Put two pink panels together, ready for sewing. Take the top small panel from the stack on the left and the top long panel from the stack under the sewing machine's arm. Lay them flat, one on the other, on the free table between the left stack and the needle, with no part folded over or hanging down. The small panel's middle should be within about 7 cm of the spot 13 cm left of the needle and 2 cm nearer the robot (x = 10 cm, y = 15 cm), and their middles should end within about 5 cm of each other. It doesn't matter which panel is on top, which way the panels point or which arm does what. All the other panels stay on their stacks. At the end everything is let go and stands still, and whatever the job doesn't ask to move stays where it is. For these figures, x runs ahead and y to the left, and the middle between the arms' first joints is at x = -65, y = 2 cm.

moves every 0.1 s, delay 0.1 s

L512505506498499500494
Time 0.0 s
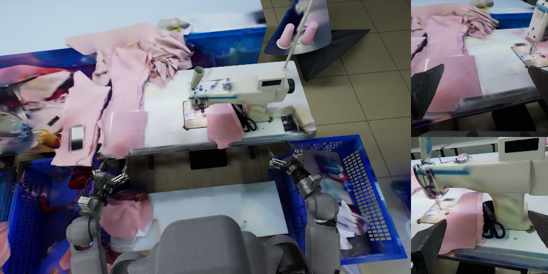C565 R574737351466526590594502535089e598749198 L407739336516527595599499484088e412749181

L525511513496498501494
L535510516496499500495e480498516
L526505511e475490509
L526509509496501501494
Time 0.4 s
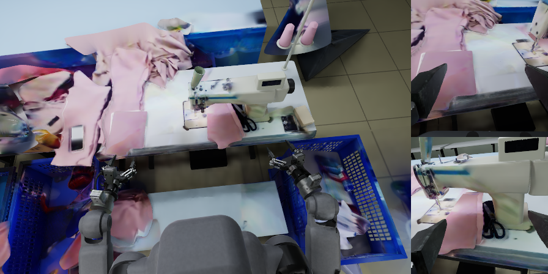C565 R574737351466526590594502535089e598749198 L415742341513531594599498487083e408750186

L529513513495499501494
L535509516496499500495e483507532
L526505511e479497522
L526507510497501501493
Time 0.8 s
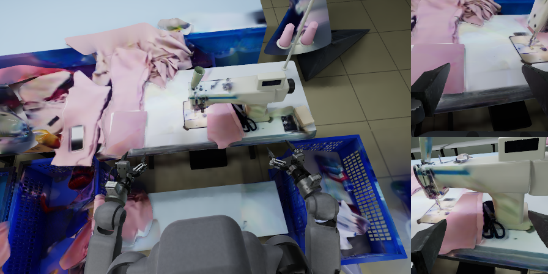C565 R574737351466526590594502535089e598749198 L424747347510537592599498490077e401751195

L528511513495499501494
L534511516495499501500e471494546
L524508510497500501500e477492533
L524509510497500501494
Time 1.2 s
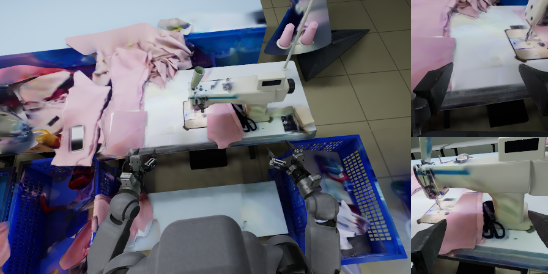C565 R574737351466526590594502535089e598749198 L434751352508543590600498492071e392750209

L526512514496499501494
L534512517496499500495e495503553
L523508511497499500500e492497539
L523508511497500501493
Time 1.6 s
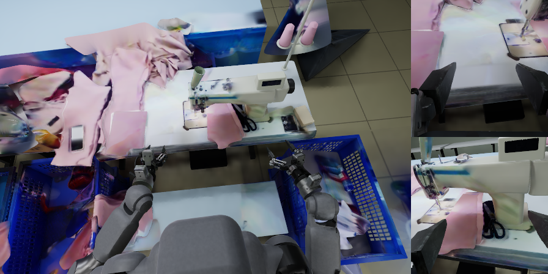C565 R574737351466526590594502535089e598749198 L446756358506549587600497495065e390752227

L525512514495499501494
L533513516495499500500e512505550
L521507512e504498536
L522508512497499501493
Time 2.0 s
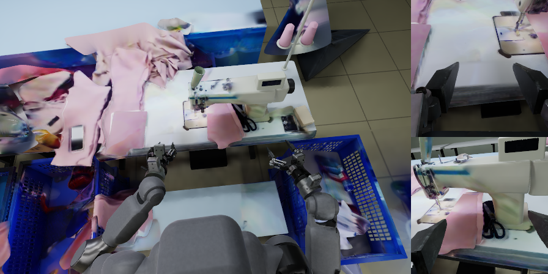C565 R574737351466526590594502535089e598749198 L454760363504553585600498497060e393754241

L526513514495498501493
L533513516495499500495e525506541
L520509511497499501500e509496531
L520508512497499501494
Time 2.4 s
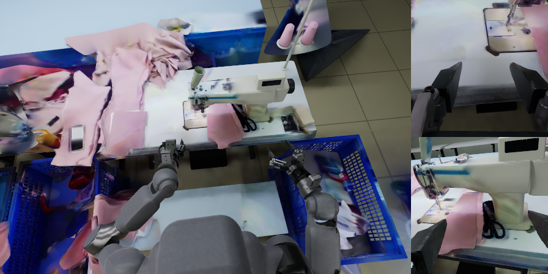C565 R574737351466526590594502535089e598749198 L464764369502558581600498500053e400756254

L526512514495498501494
L531514516495498500495e526499536
L520510512497499501500e508489530
L517508513497499502493
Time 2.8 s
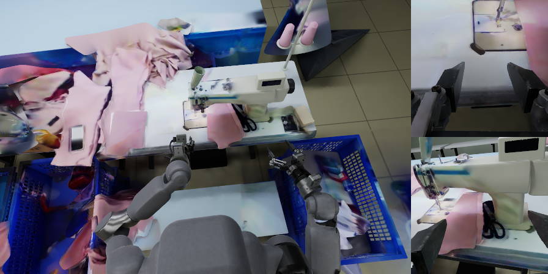C565 R574737351466526590594502535089e598749198 L474769374500563578600498502047e408756266

L525511514495498501494
L531514516495498501500e527492533
L519511512497498501500e510485528
L516510513497498502495
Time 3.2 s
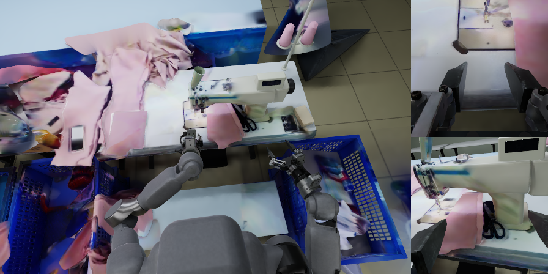C565 R574737351466526590594502535089e598749198 L485773381497568574600499505041e417753279

L523514515496498501495
L528516516496499500500e521487525
L516512512e508482523
L510509512
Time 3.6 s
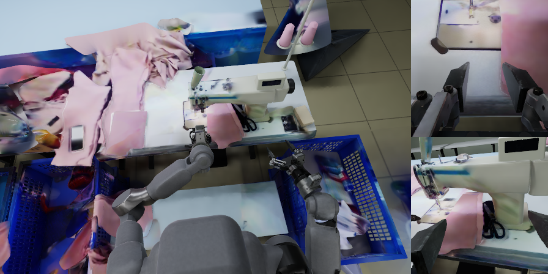C565 R574737351466526590594502535089e598749198 L493778386496571570600499507037e423749287

L512512510
L511513508e505486515
L508510507e500481518
L504505508
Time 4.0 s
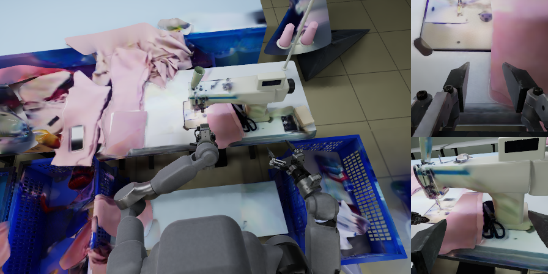C565 R574737351466526590594502535089e598749198 L498782389496571570600499507037e425746292

L503506506
L505505504499499501500e503489510
L505504504e502486512
L504502506
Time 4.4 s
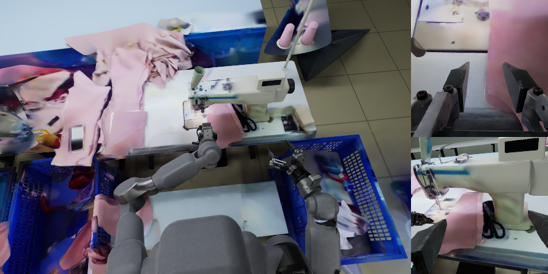C565 R574737351466526590594502535089e598749198 L500785391495572569600500508037e425742296

L504505504
L503504502
L501501501e498493505
Le496493504
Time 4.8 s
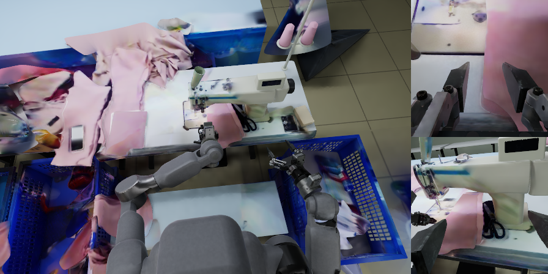C565 R574737351466526590594502535089e598749198 L501786392495572569600500508037e426740298

L498499502
hold
hold
hold
hold
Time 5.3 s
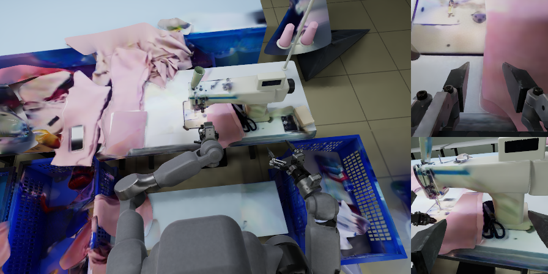C565 R574737351466526590594502535089e598749198 L501786393494572569600500508037e426738299

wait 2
L499503500
L498505500
L498506500
L499507499
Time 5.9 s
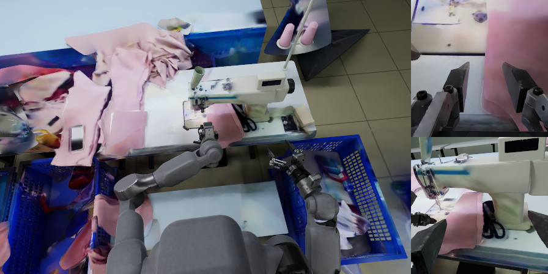C565 R574737351466526590594502535089e598749198 L501787393494572570600500508037e425738298

L499508499
L499507499e497495503
L499508499e497494504
L500506501
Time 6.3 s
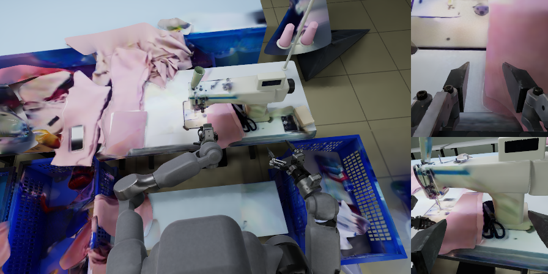C565 R574737351466526590594502535089e598749198 L500790393494572569600500508037e425738298

L500506500
L500506500
L501507499
L501507499
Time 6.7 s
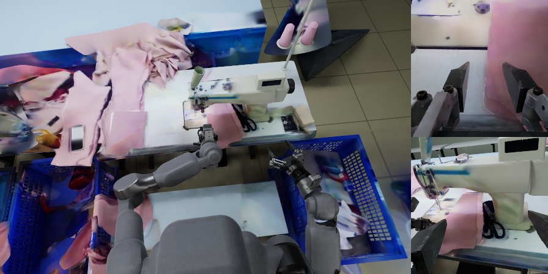C565 R574737351466526590594502535089e598749198 L500792393494572570600501508037e425738299

L501507499
L502507499e499496503
L502506499e499495503
L501505500
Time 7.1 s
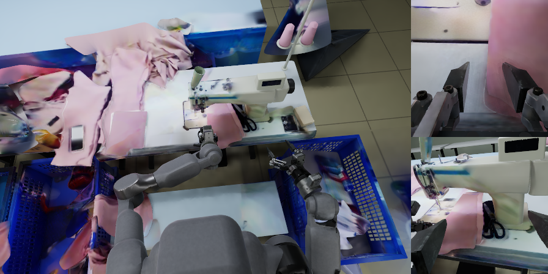C565 R574737351466526590594502535089e598749198 L500795392494572569600500508037e425738299

L501506500
L501506499
L501507499
L502508499
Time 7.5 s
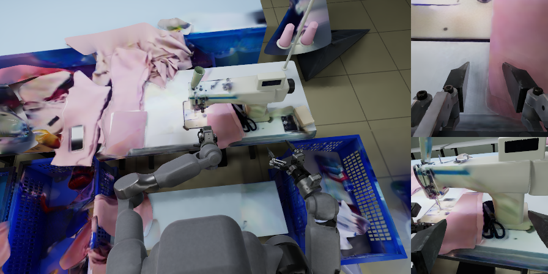C565 R574737351466526590594502535089e598749198 L500797393494571570600501508037e425737299

L502508498
L500500500
L500500500500500500500
hold
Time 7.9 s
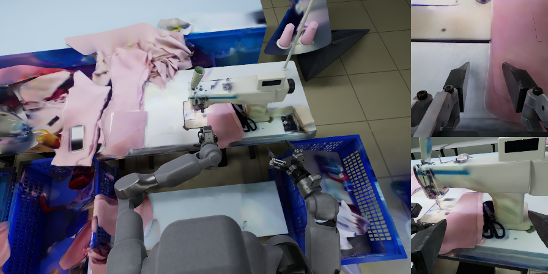C565 R574737351466526590594502535089e598749198 L500797394494571570600500508037e425737299

hold
L500503500500500500489
L500504501500500500489
L500504501500500500478
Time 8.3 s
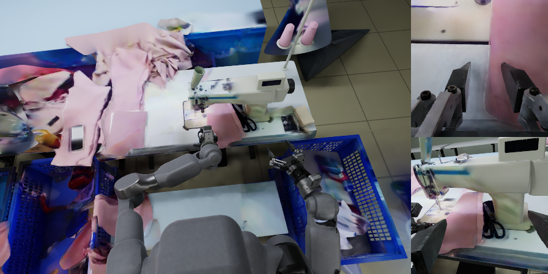C565 R574737351466526590594502535089e598749198 L500797394494571571600500508031e425737299

L500504500499500500483
L500504500499500500478
L500504500500500500486
L502503499500500500493
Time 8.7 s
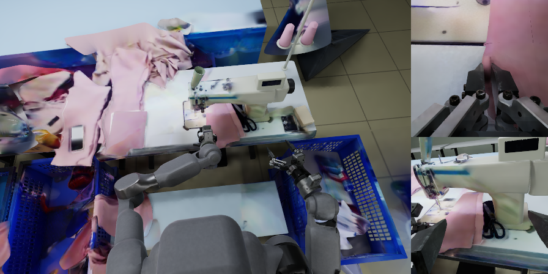C565 R574737351466526590594502535089e598749198 L499798395494571571600500508009e425737299

L501503499499500500493e501496503
L501503498499500500493e501496503
L501502498
L501502498
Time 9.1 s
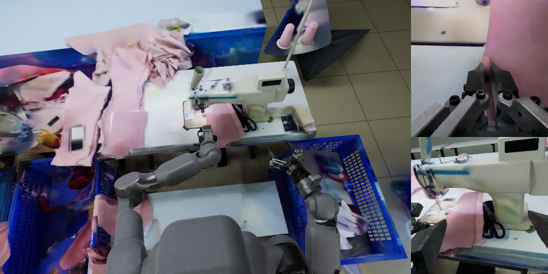C565 R574737351466526590594502535089e598749198 L500798395494571570600500508009e425736300

L501502498
L501502498
L501502498
L501502498
L501502499
L501492492
L501483484
L503469478
L504459476
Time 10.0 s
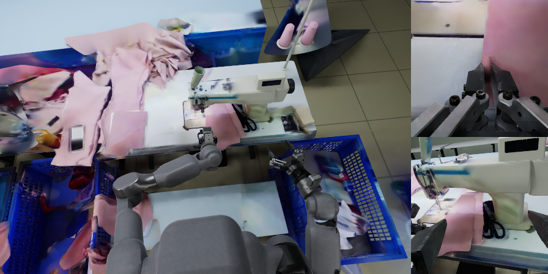C565 R574737351466526590594502535089e598749198 L499795390493572569600501509009e424736299

L506463474
L506472471
L504481472501502499493
L504487471
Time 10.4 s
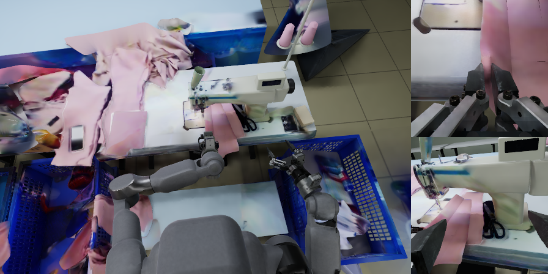C565 R574737351466526590594502535089e598749198 L501784378494572569600501508009e420734299

L501492468
L503495464500502500493
L499489483503503502493
L499490483503503502493
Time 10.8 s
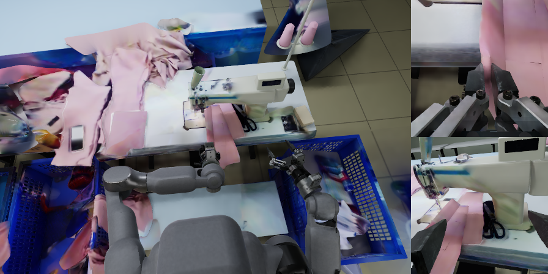C565 R574737351466526590594502535089e598749198 L502783365496573569600500507009e417721305

L500496470e510444522
L503491467502503500493
L502492480502503501493
L494495479e508466508
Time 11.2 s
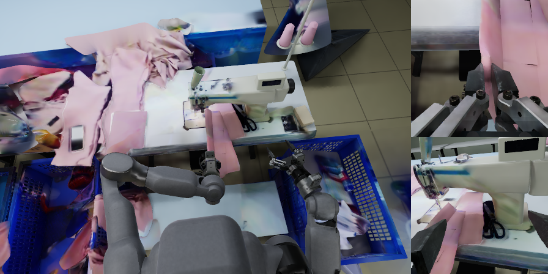C565 R574737351466526590594502535089e598749198 L503782352496572569600501504009e420701313

L489494474501501500493e507462507
L487494470501503500493
L478495480
L469497490
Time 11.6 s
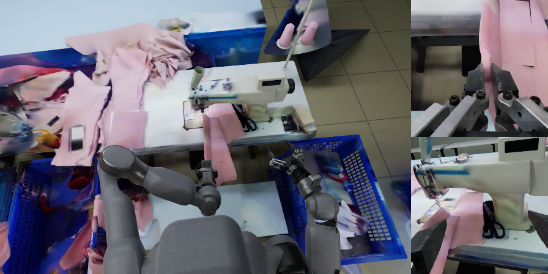C565 R574737351466526590594502535089e598749198 L498781343497572569600500503009e421691314

L464497496
L479497497
L478496498
L472496500e473484487
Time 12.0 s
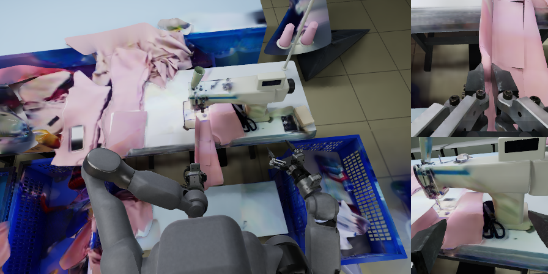C565 R574737351466526590594502535089e598749198 L485781340498572569600500503009e409687309

L463497499e467482483
L477496500
L477497502
L472496505
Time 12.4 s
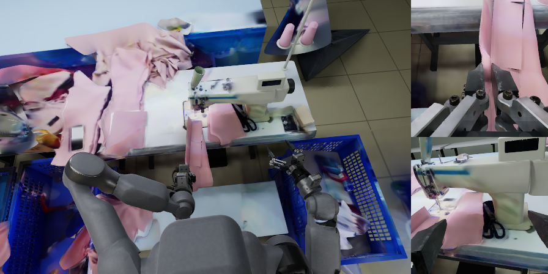C565 R574737351466526590594502535089e598749198 L474781340498572569600501503009e400683304

L464497505
L479497503
L484497514
L483497525501502500493
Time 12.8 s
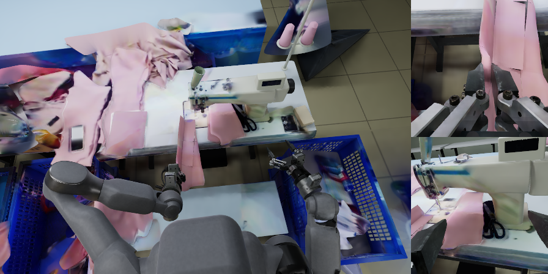C565 R574737351466526590594502535089e598749198 L464781341498572569600501503009e389680295

L475496533
L484496522
L489496525
L491498531e490503490
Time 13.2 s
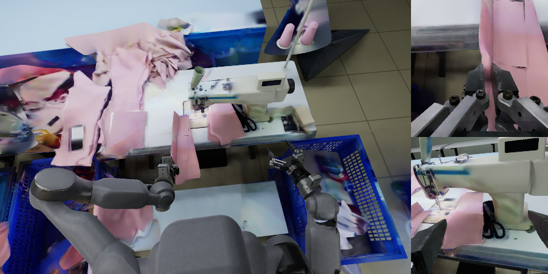C565 R574737351466526590594502535089e598749198 L456782350499573568600501501009e383677289

L486496540502500500493e489504489
L492495528
L491496528
L490497533501501499493
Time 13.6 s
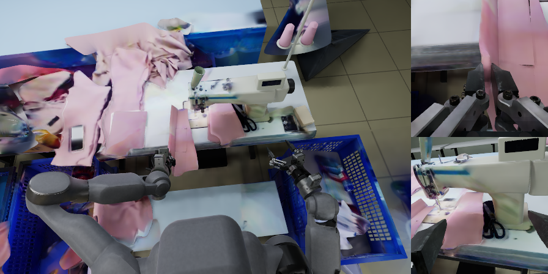C565 R574737351466526590594502535089e598749198 L452783360499573569600501500009e381678287

L485496540
L489495528
L489497526502500500493e496506496
L488501530501502500493e495509495
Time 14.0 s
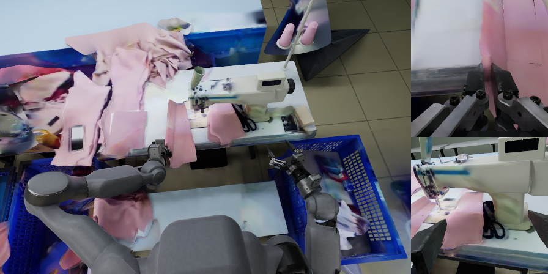C565 R574737351466526590594502535089e598749198 L447783371500573569600501499009e381678286

L482503534
L481504533502501500493
L480506532502502500493
L483505525
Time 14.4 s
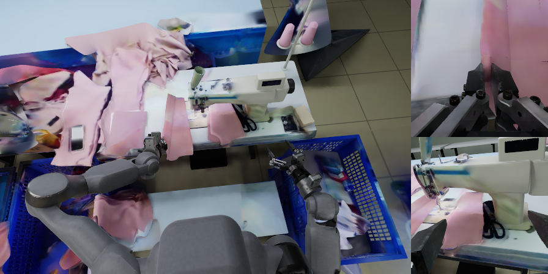C565 R574737351466526590594502535089e598749198 L441786382503572569600500496009e380681285

L484507521501501500493
L489508518e499509500
L487507517e500510500
L491504515
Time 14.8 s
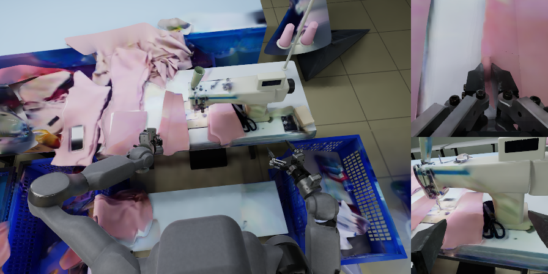C565 R574737351466526590594502535089e598749198 L434791388504573569600501494009e380683286

L495499511
L498500508
L500501507
L499502507
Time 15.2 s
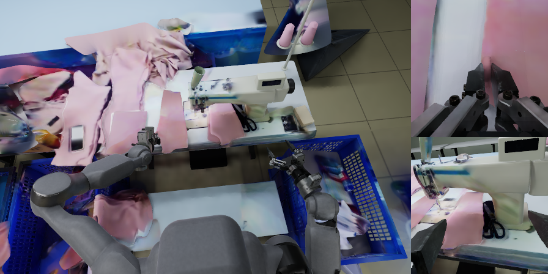C565 R574737351466526590594502535089e598749198 L432793391503572569600500495009e380685286

L499501507
L499501507
L499501507
L499501507
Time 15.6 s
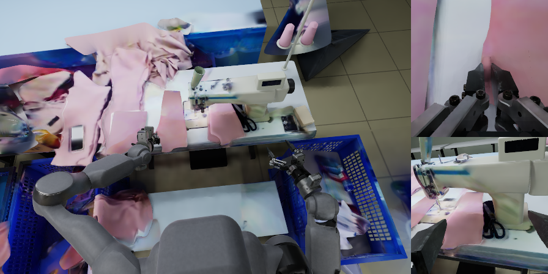C565 R574737351466526590594502535089e598749198 L431796393503572569600500495009e381686287

L500499505
L501497504
L502496503
L502496503
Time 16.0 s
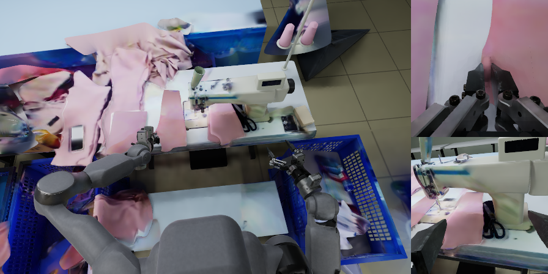C565 R574737351466526590594502535089e598749198 L430796393503572569600500495009e381687287

L502496503
L502496503
L502497502
L501497502
L501498501
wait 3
L500499500500501500515
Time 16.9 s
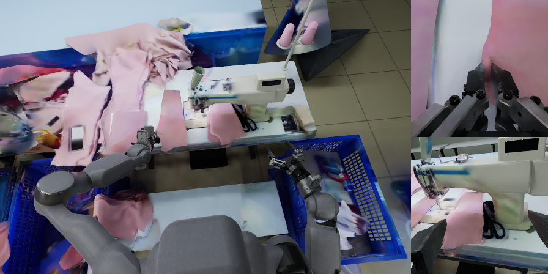C565 R574737351466526590594502535089e598749198 L430796394503572569600501495009e381687287

L500499500500501500515
L498492500500500500522
L497487499500500500514
L487485494500499500511
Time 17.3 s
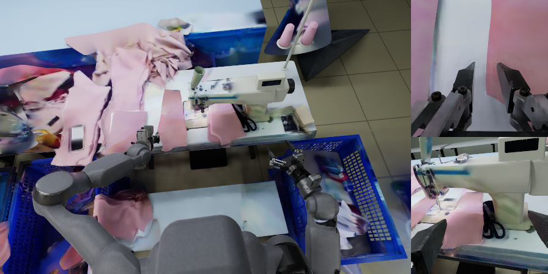C565 R574737351466526590594502535089e598749198 L430794394504572570600500494028e380686286

L479488489500499500505
L480492489
L485497489
L487499491e489503485
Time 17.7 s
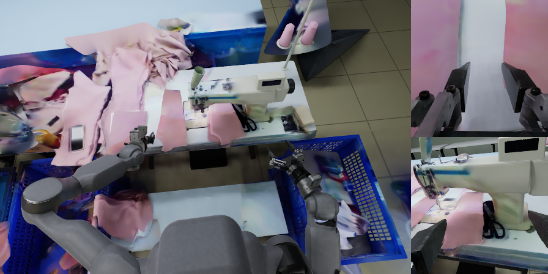C565 R574737351466526590594502535089e598749198 L424789391503571570600500495035e376683280

L486501492499499500500e490505486
L490500493
L494499495
L493500496
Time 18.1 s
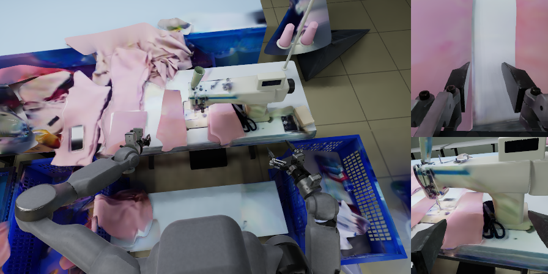C565 R574737351466526590594502535089e598749198 L419789388503572570600500496035e373684275

L493500496
L492500495
L493500495
L495501496
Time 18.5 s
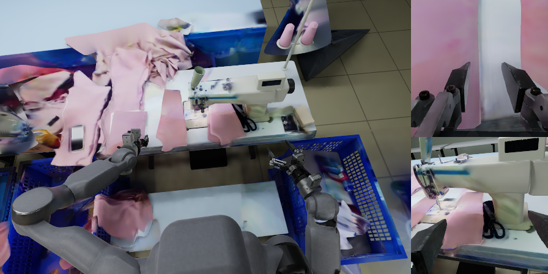C565 R574737351466526590594502535089e598749198 L417788386503572570600500496035e372684273

L498502497
L499502498
L499501499
L499501499
L499501499
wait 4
L498503500500498500500
L497506500
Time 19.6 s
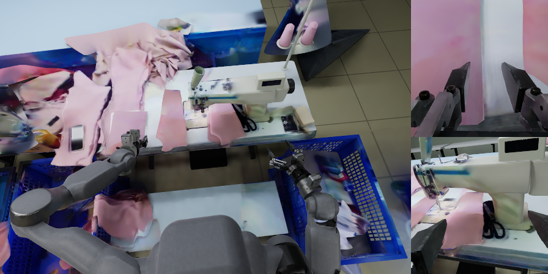C565 R574737351466526590594502535089e598749198 L416788386502572570600500496035e371684272

L498506500
L498506501501499500500
L498507501
L499508499
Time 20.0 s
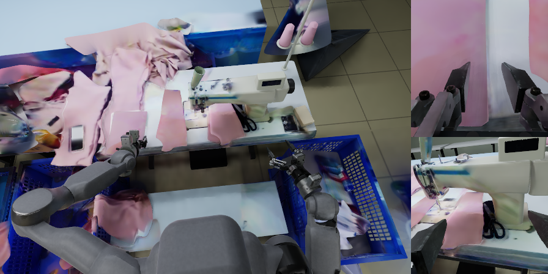C565 R574737351466526590594502535089e598749198 L414790386501571570600500498035e371685272

L500507500
L501507500
L501507500
L501507500
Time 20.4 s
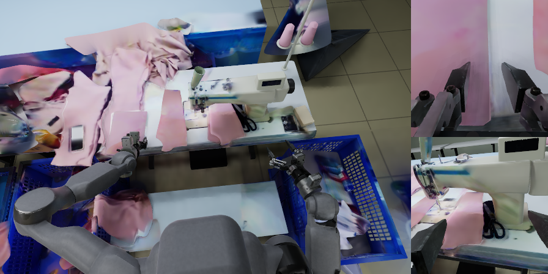C565 R574737351466526590594502535089e598749198 L414793385501571570600500498035e372686273

L501507500
L501507500
L501508500
L500500500
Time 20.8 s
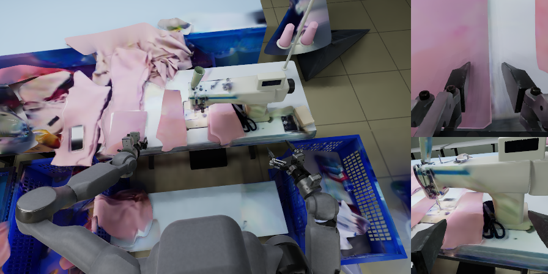C565 R574737351466526590594502535089e598749198 L414794386501571571600500498035e372686274

L500500500500500500500
hold
hold
L501503500500500500490
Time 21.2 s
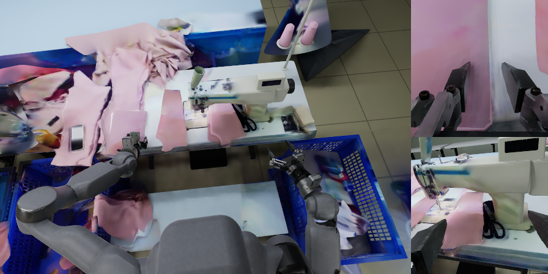C565 R574737351466526590594502535089e598749198 L414794386501570571600501498035e372687274

L501504501500500500490
L501504502500500500479
L502504501499500500484
L502504500499500500479
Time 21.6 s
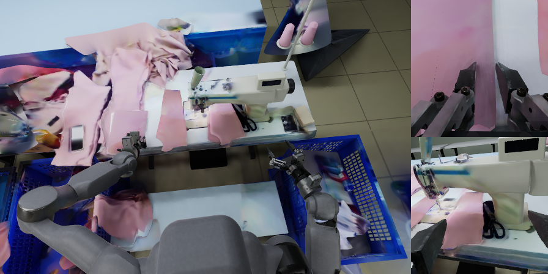C565 R574737351466526590594502535089e598749198 L414795388501570572600501498015e373687275

L500504500499500500486
L500504500499500500492
L500503499499500500492
L500503498499500500492
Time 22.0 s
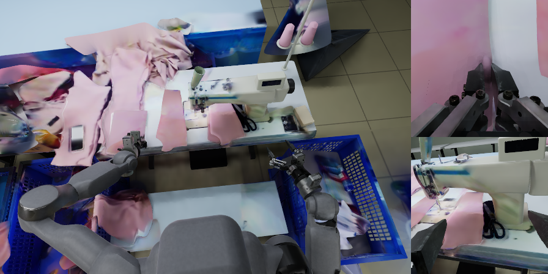C565 R574737351466526590594502535089e598749198 L414795388501570571600501498009e373687276

L500503498
L500503498
L500503498
L500503498
L500502498
L500502498
L500502498
L505496500
L510489502
L522484506
L532481512501500499492
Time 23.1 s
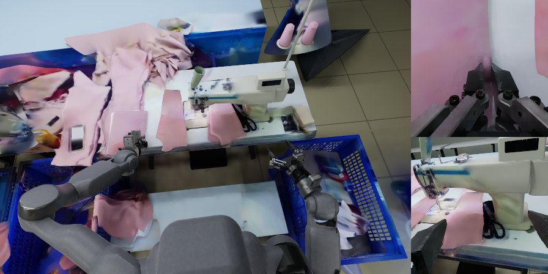C565 R574737351466526590594502535089e598749198 L416794388500572570600501499009e373687276

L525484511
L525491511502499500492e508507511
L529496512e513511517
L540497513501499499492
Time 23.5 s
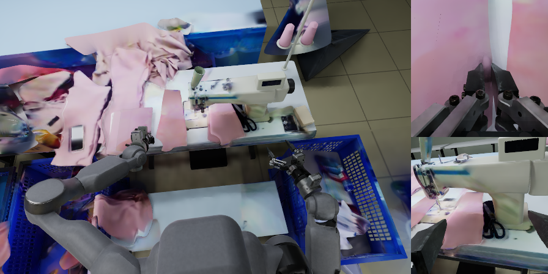C565 R574737351466526590594502535089e598749198 L426791391499571570600501500009e377687282

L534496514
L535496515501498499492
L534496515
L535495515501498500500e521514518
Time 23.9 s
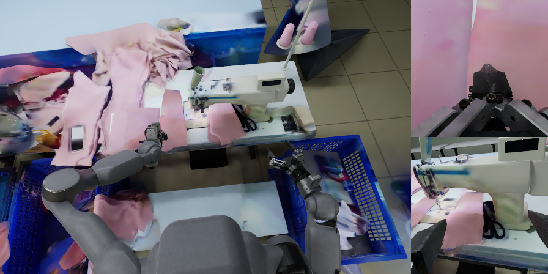C565 R574737351466526590594502535089e598749198 L441791396498572570600500503000e385691291

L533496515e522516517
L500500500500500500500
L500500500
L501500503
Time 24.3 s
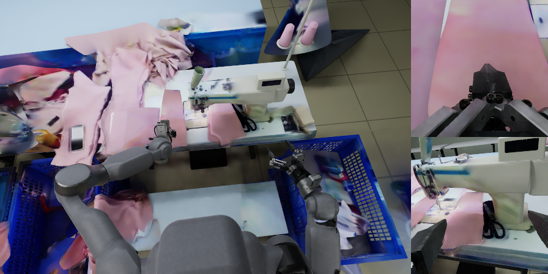C565 R574737351466526590594502535089e598749198 L447792399497572569600501504000e390695296

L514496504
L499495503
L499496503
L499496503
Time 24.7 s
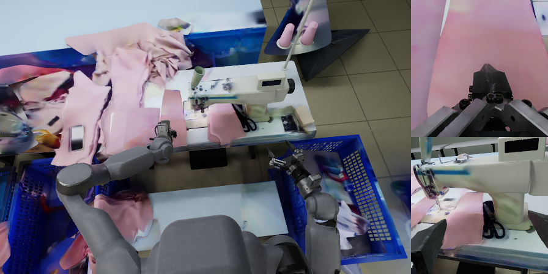C565 R574737351466526590594502535089e598749198 L449792399497572569600501504000e391695297

L500496502
L500497502
L500498501
hold
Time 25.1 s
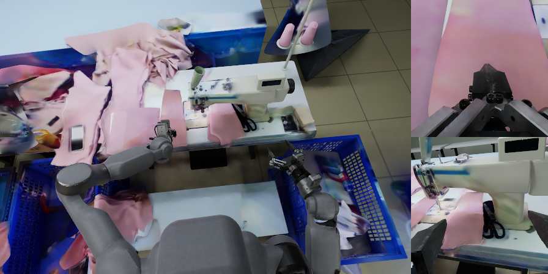C565 R574737351466526590594502535089e598749198 L449791399496572569600501504000e390695296

hold
L495494496500500500514
L490489492500500500511
L481491484500502500520
L479496479500504499513
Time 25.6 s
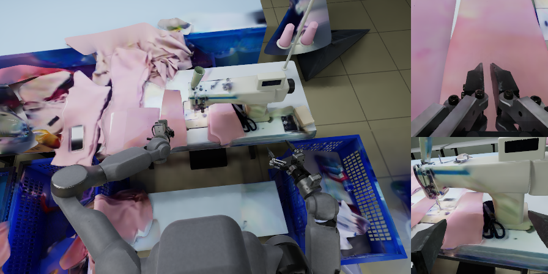C565 R574737351466526590594502535089e598749198 L446788398497571570600501504012e387693293

L480502479500504499508
L486502482500504500512
L489502485499503500510
L491502488499502500507e488504485
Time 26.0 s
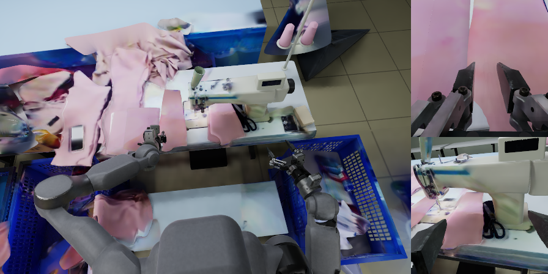C565 R574737351466526590594502535089e598749198 L439787390501571571600500499027e379691285

L493502490e490505487
L496503491500501499500
L497502493
L495502493499502500500
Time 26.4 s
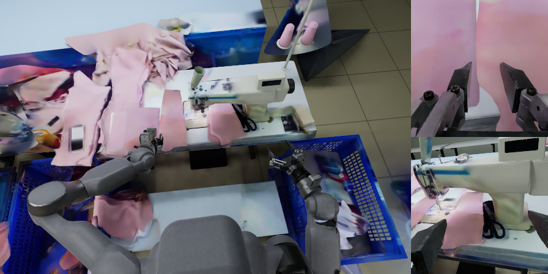C565 R574737351466526590594502535089e598749198 L436787387502571571600500497031e376692280

L495503493
L494502494
L497502495
L499502497
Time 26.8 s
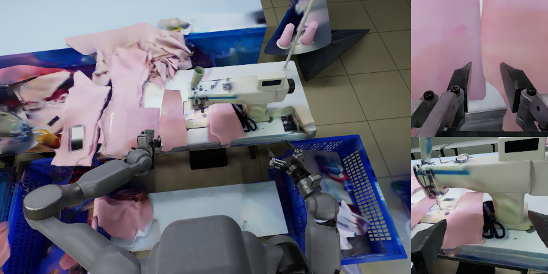C565 R574737351466526590594502535089e598749198 L433787385503571570600500496031e374691277

L501502498
L501502498
L501502498
L500502499
hold
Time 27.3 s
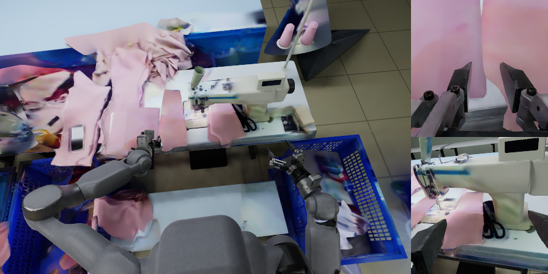C565 R574737351466526590594502535089e598749198 L433788385503571570600500496031e374691277

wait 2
L500504496500503500500
L500508493500505500500
L497512490500505500500
L498512490500504500500
L498510492499503500500
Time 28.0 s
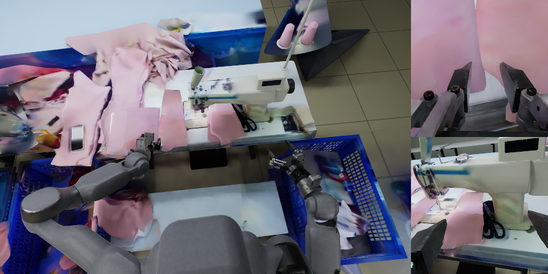C565 R574737351466526590594502535089e598749198 L434791382508571570599500489031e373691275

L500507494499503500500
L498506497500502500496
L497508498
L498509498
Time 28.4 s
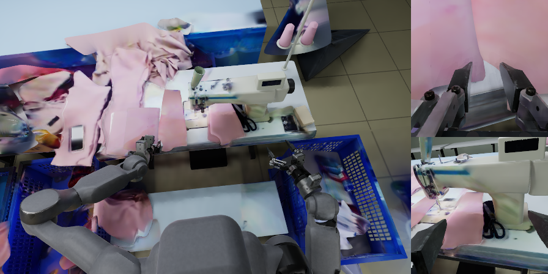C565 R574737351466526590594502535089e598749198 L434794380511571569599500485029e372692274

L499508498
L500505499
hold
hold
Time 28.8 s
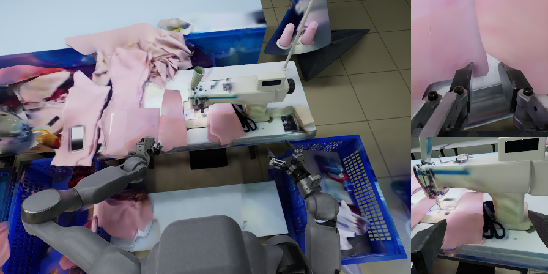C565 R574737351466526590594502535089e598749198 L433796379511571569599500485028e372693274

hold
hold
hold
hold
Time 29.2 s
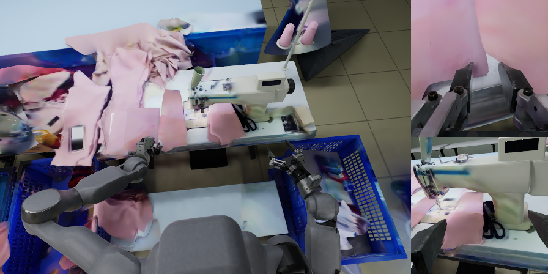C565 R574737351466526590594502535089e598749198 L433796380511571569599500485028e372693274

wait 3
L500502500
L499505500
L499507500
L499509500
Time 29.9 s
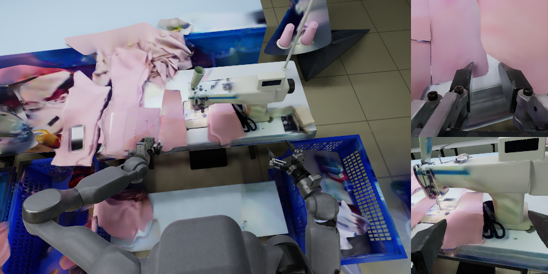C565 R574737351466526590594502535089e598749198 L433797380511571570599500485028e372693274

L500500500
L500500500500500500500
hold
hold
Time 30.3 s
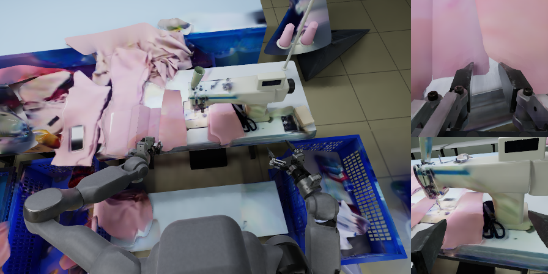C565 R574737351466526590594502535089e598749198 L434797381511570570599500485028e373694275

L500502500500500500490
L500503501500500500490
L500504501499500500484
L500504501499500500489
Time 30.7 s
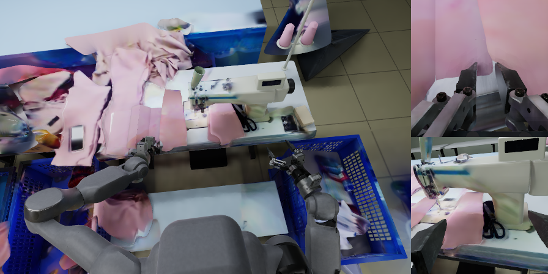C565 R574737351466526590594502535089e598749198 L434797381511570571599500485019e373694275

L500504500499500500484
L499504499499500500487
L499504498499500500490
L499504498499500500492
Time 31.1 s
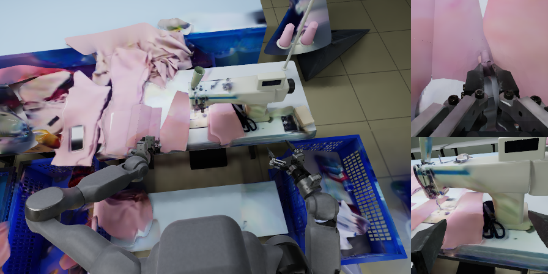C565 R574737351466526590594502535089e598749198 L434797382511570571599500484010e373694276

L499504498499500500492
L499504498499499501492
L499504498
L500504497
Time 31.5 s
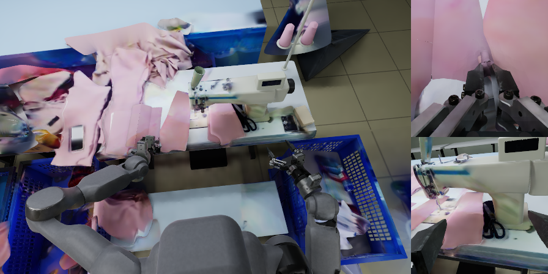C565 R574737351466526590594502535089e598749198 L434797383511570571599500485010e373694276

L500504497
L500504497
L500504497
L500504497
L501501497
L503498497
L507496498498497500492
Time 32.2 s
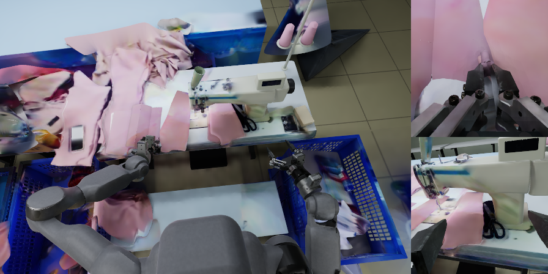C565 R574737351466526590594502535089e598749198 L434797382510570571599500485009e374694276

L510495500498495500492
L512495501499496500492
L510496502500496499492
L509497502500495499492
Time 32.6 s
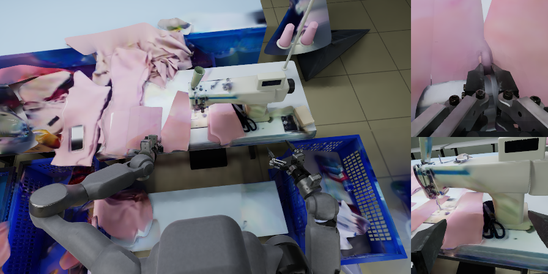C565 R574737351466526590594502535089e598749198 L436797382505572569600500492009e376694279

L509497502500494500492
L510496502501495500492
L507497502
L503498501
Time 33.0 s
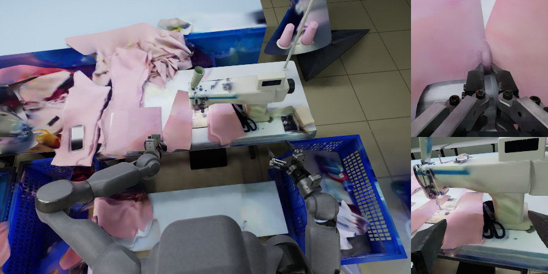C565 R574737351466526590594502535089e598749198 L439796383500572569600501499009e378696283

L501498501
L501498501
L500498501
L501498501
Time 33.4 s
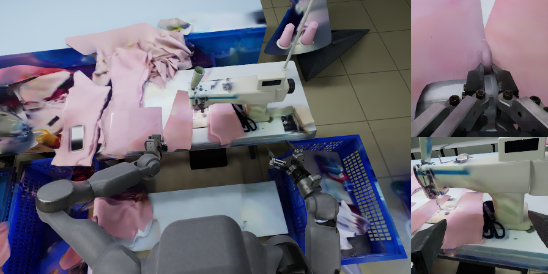C565 R574737351466526590594502535089e598749198 L439796383500572569600500499009e378696283

hold
hold
hold
hold
hold
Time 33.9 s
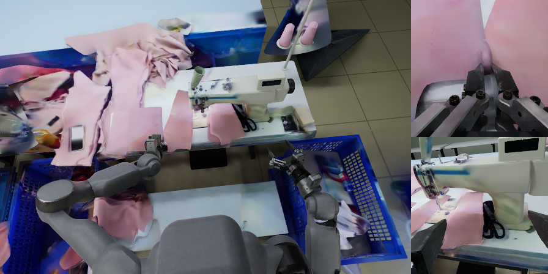C565 R574737351466526590594502535089e598749198 L440796383500572570600500499009e378696283

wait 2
L499496501
L498493501
L496490503
L494489504
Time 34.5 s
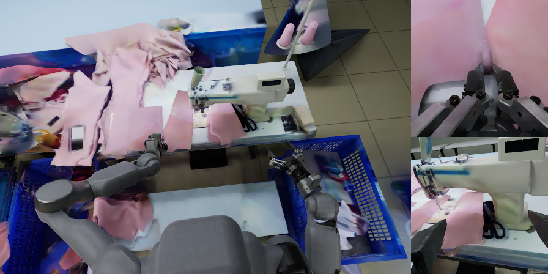C565 R574737351466526590594502535089e598749198 L440794383501572570600500499009e378695283

L494491506
L495494506
L494497505
L493497506
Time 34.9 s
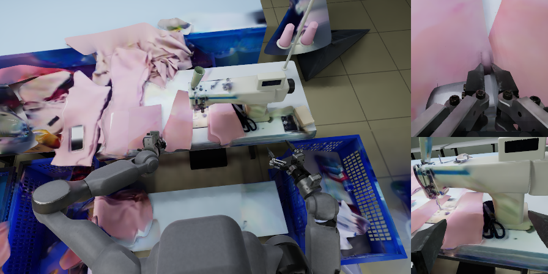C565 R574737351466526590594502535089e598749198 L438791385501572570600500499009e377694282

L495498504
L496499502
L497501500
L497501500
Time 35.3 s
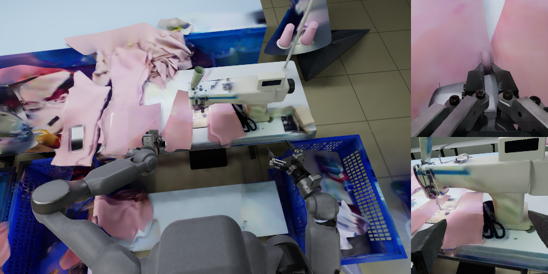C565 R574737351466526590594502535089e598749198 L437790386501572570600500499009e377693282

L497501500
L498501500
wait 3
L507499501
L514497503
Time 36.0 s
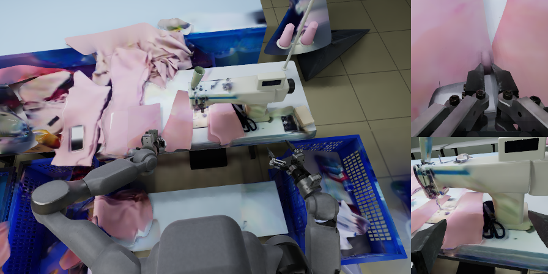C565 R574737351466526590594502535089e598749198 L437790386500572570600500500009e378693282

L528497506
L534498508
L525499505
L523499505500499500493e513512512
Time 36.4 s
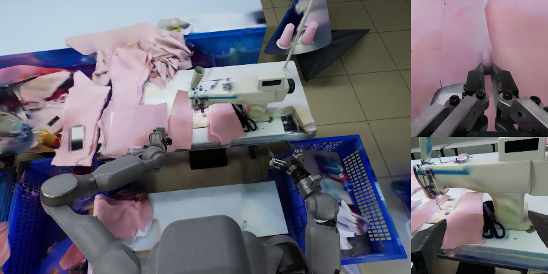C565 R574737351466526590594502535089e598749198 L447790389500572570600500499009e383695288

L529500507e519515516
L532500505
L528500506500499499493
L530501508
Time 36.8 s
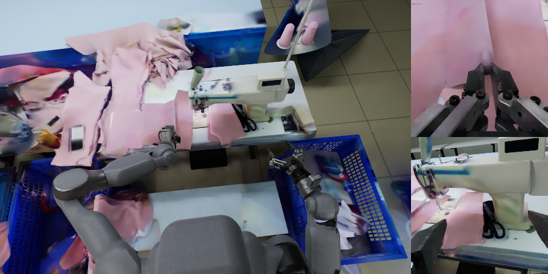C565 R574737351466526590594502535089e598749198 L457790391499572569600500501009e389699294

L530500506
L527501506500499500493
L528503507e523516513
L528502506e521516510
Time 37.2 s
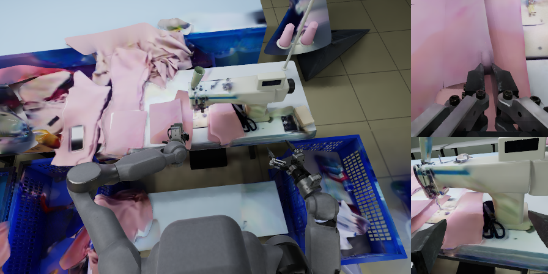C565 R574737351466526590594502535089e598749198 L468790394498572569600501502009e397701300

L520505504
L517506504500499500493
L516506503
L511504502
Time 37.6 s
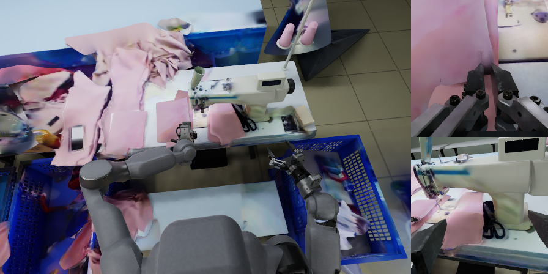C565 R574737351466526590594502535089e598749198 L476792396498572569600500502009e404706304

L508503502
L508503502
L508504501
L508504501
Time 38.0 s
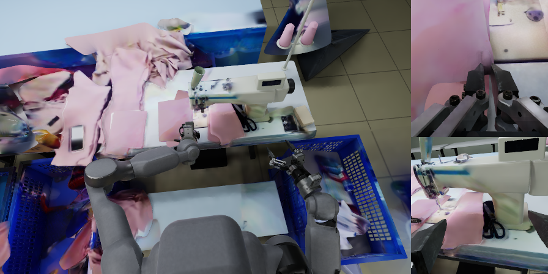C565 R574737351466526590594502535089e598749198 L479794397498572569600500502009e407707306

L508504501
L508503501e507509501
L505502501e504508500
L503501499
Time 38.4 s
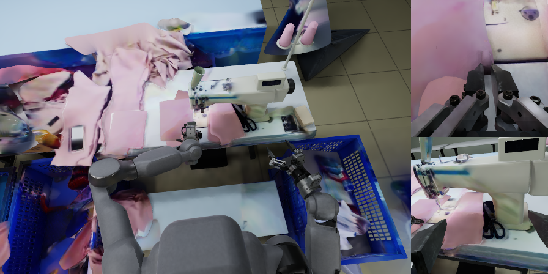C565 R574737351466526590594502535089e598749198 L482795398498572569600500503009e409709306

hold
L502499500
L502499500
L502499500
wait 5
L500500500500500500516
L500499500500500500516
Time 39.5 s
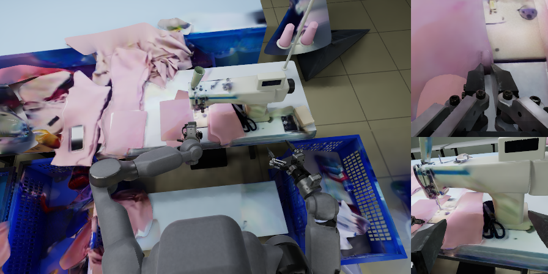C565 R574737351466526590594502535089e598749198 L482795398498572569600500503010e409710306

L499491496500500500521
L498484492500500500512
L496474483500500500513
L495468475500500500508
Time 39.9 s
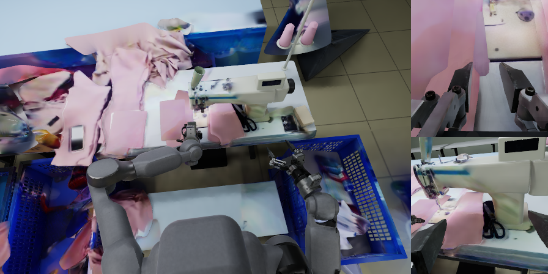C565 R574737351466526590594502535089e598749198 L481791395497572569600501503031e407708305

L495464464500501499510e475493488
L494464457501501499507e473494485
L494465453500501499509
L495464452500501499507
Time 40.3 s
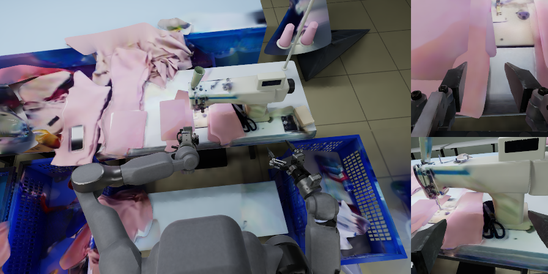C565 R574737351466526590594502535089e598749198 L478777381497572569600501504043e398704300

L494462455501501499509
L494464453500501499507
L497478472
L502491491
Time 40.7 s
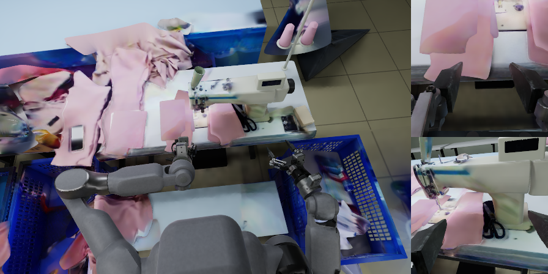C565 R574737351466526590594502535089e598749198 L476764363497572569600501504052e390699296

hold
hold
hold
hold
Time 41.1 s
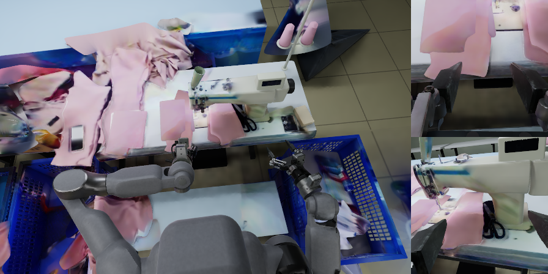C565 R574737351466526590594502535089e598749198 L476763362498572569600500503053e390698295

hold
hold
hold
hold
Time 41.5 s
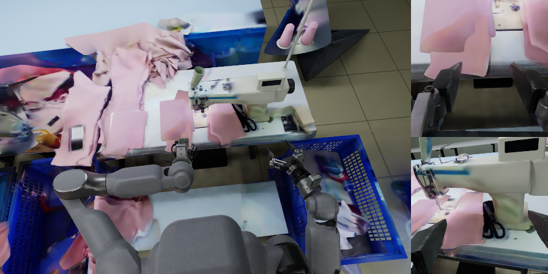C565 R574737351466526590594502535089e598749198 L476763362498572569600500503053e390698295

hold
hold
hold
hold
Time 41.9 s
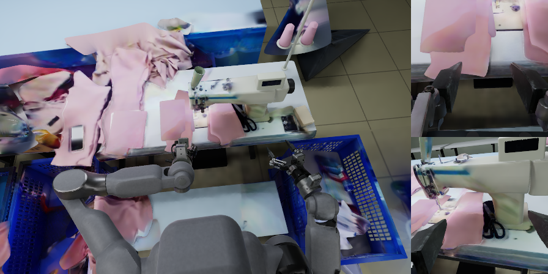C565 R574737351466526590594502535089e598749198 L476763362498572569600500503053e390698295

done
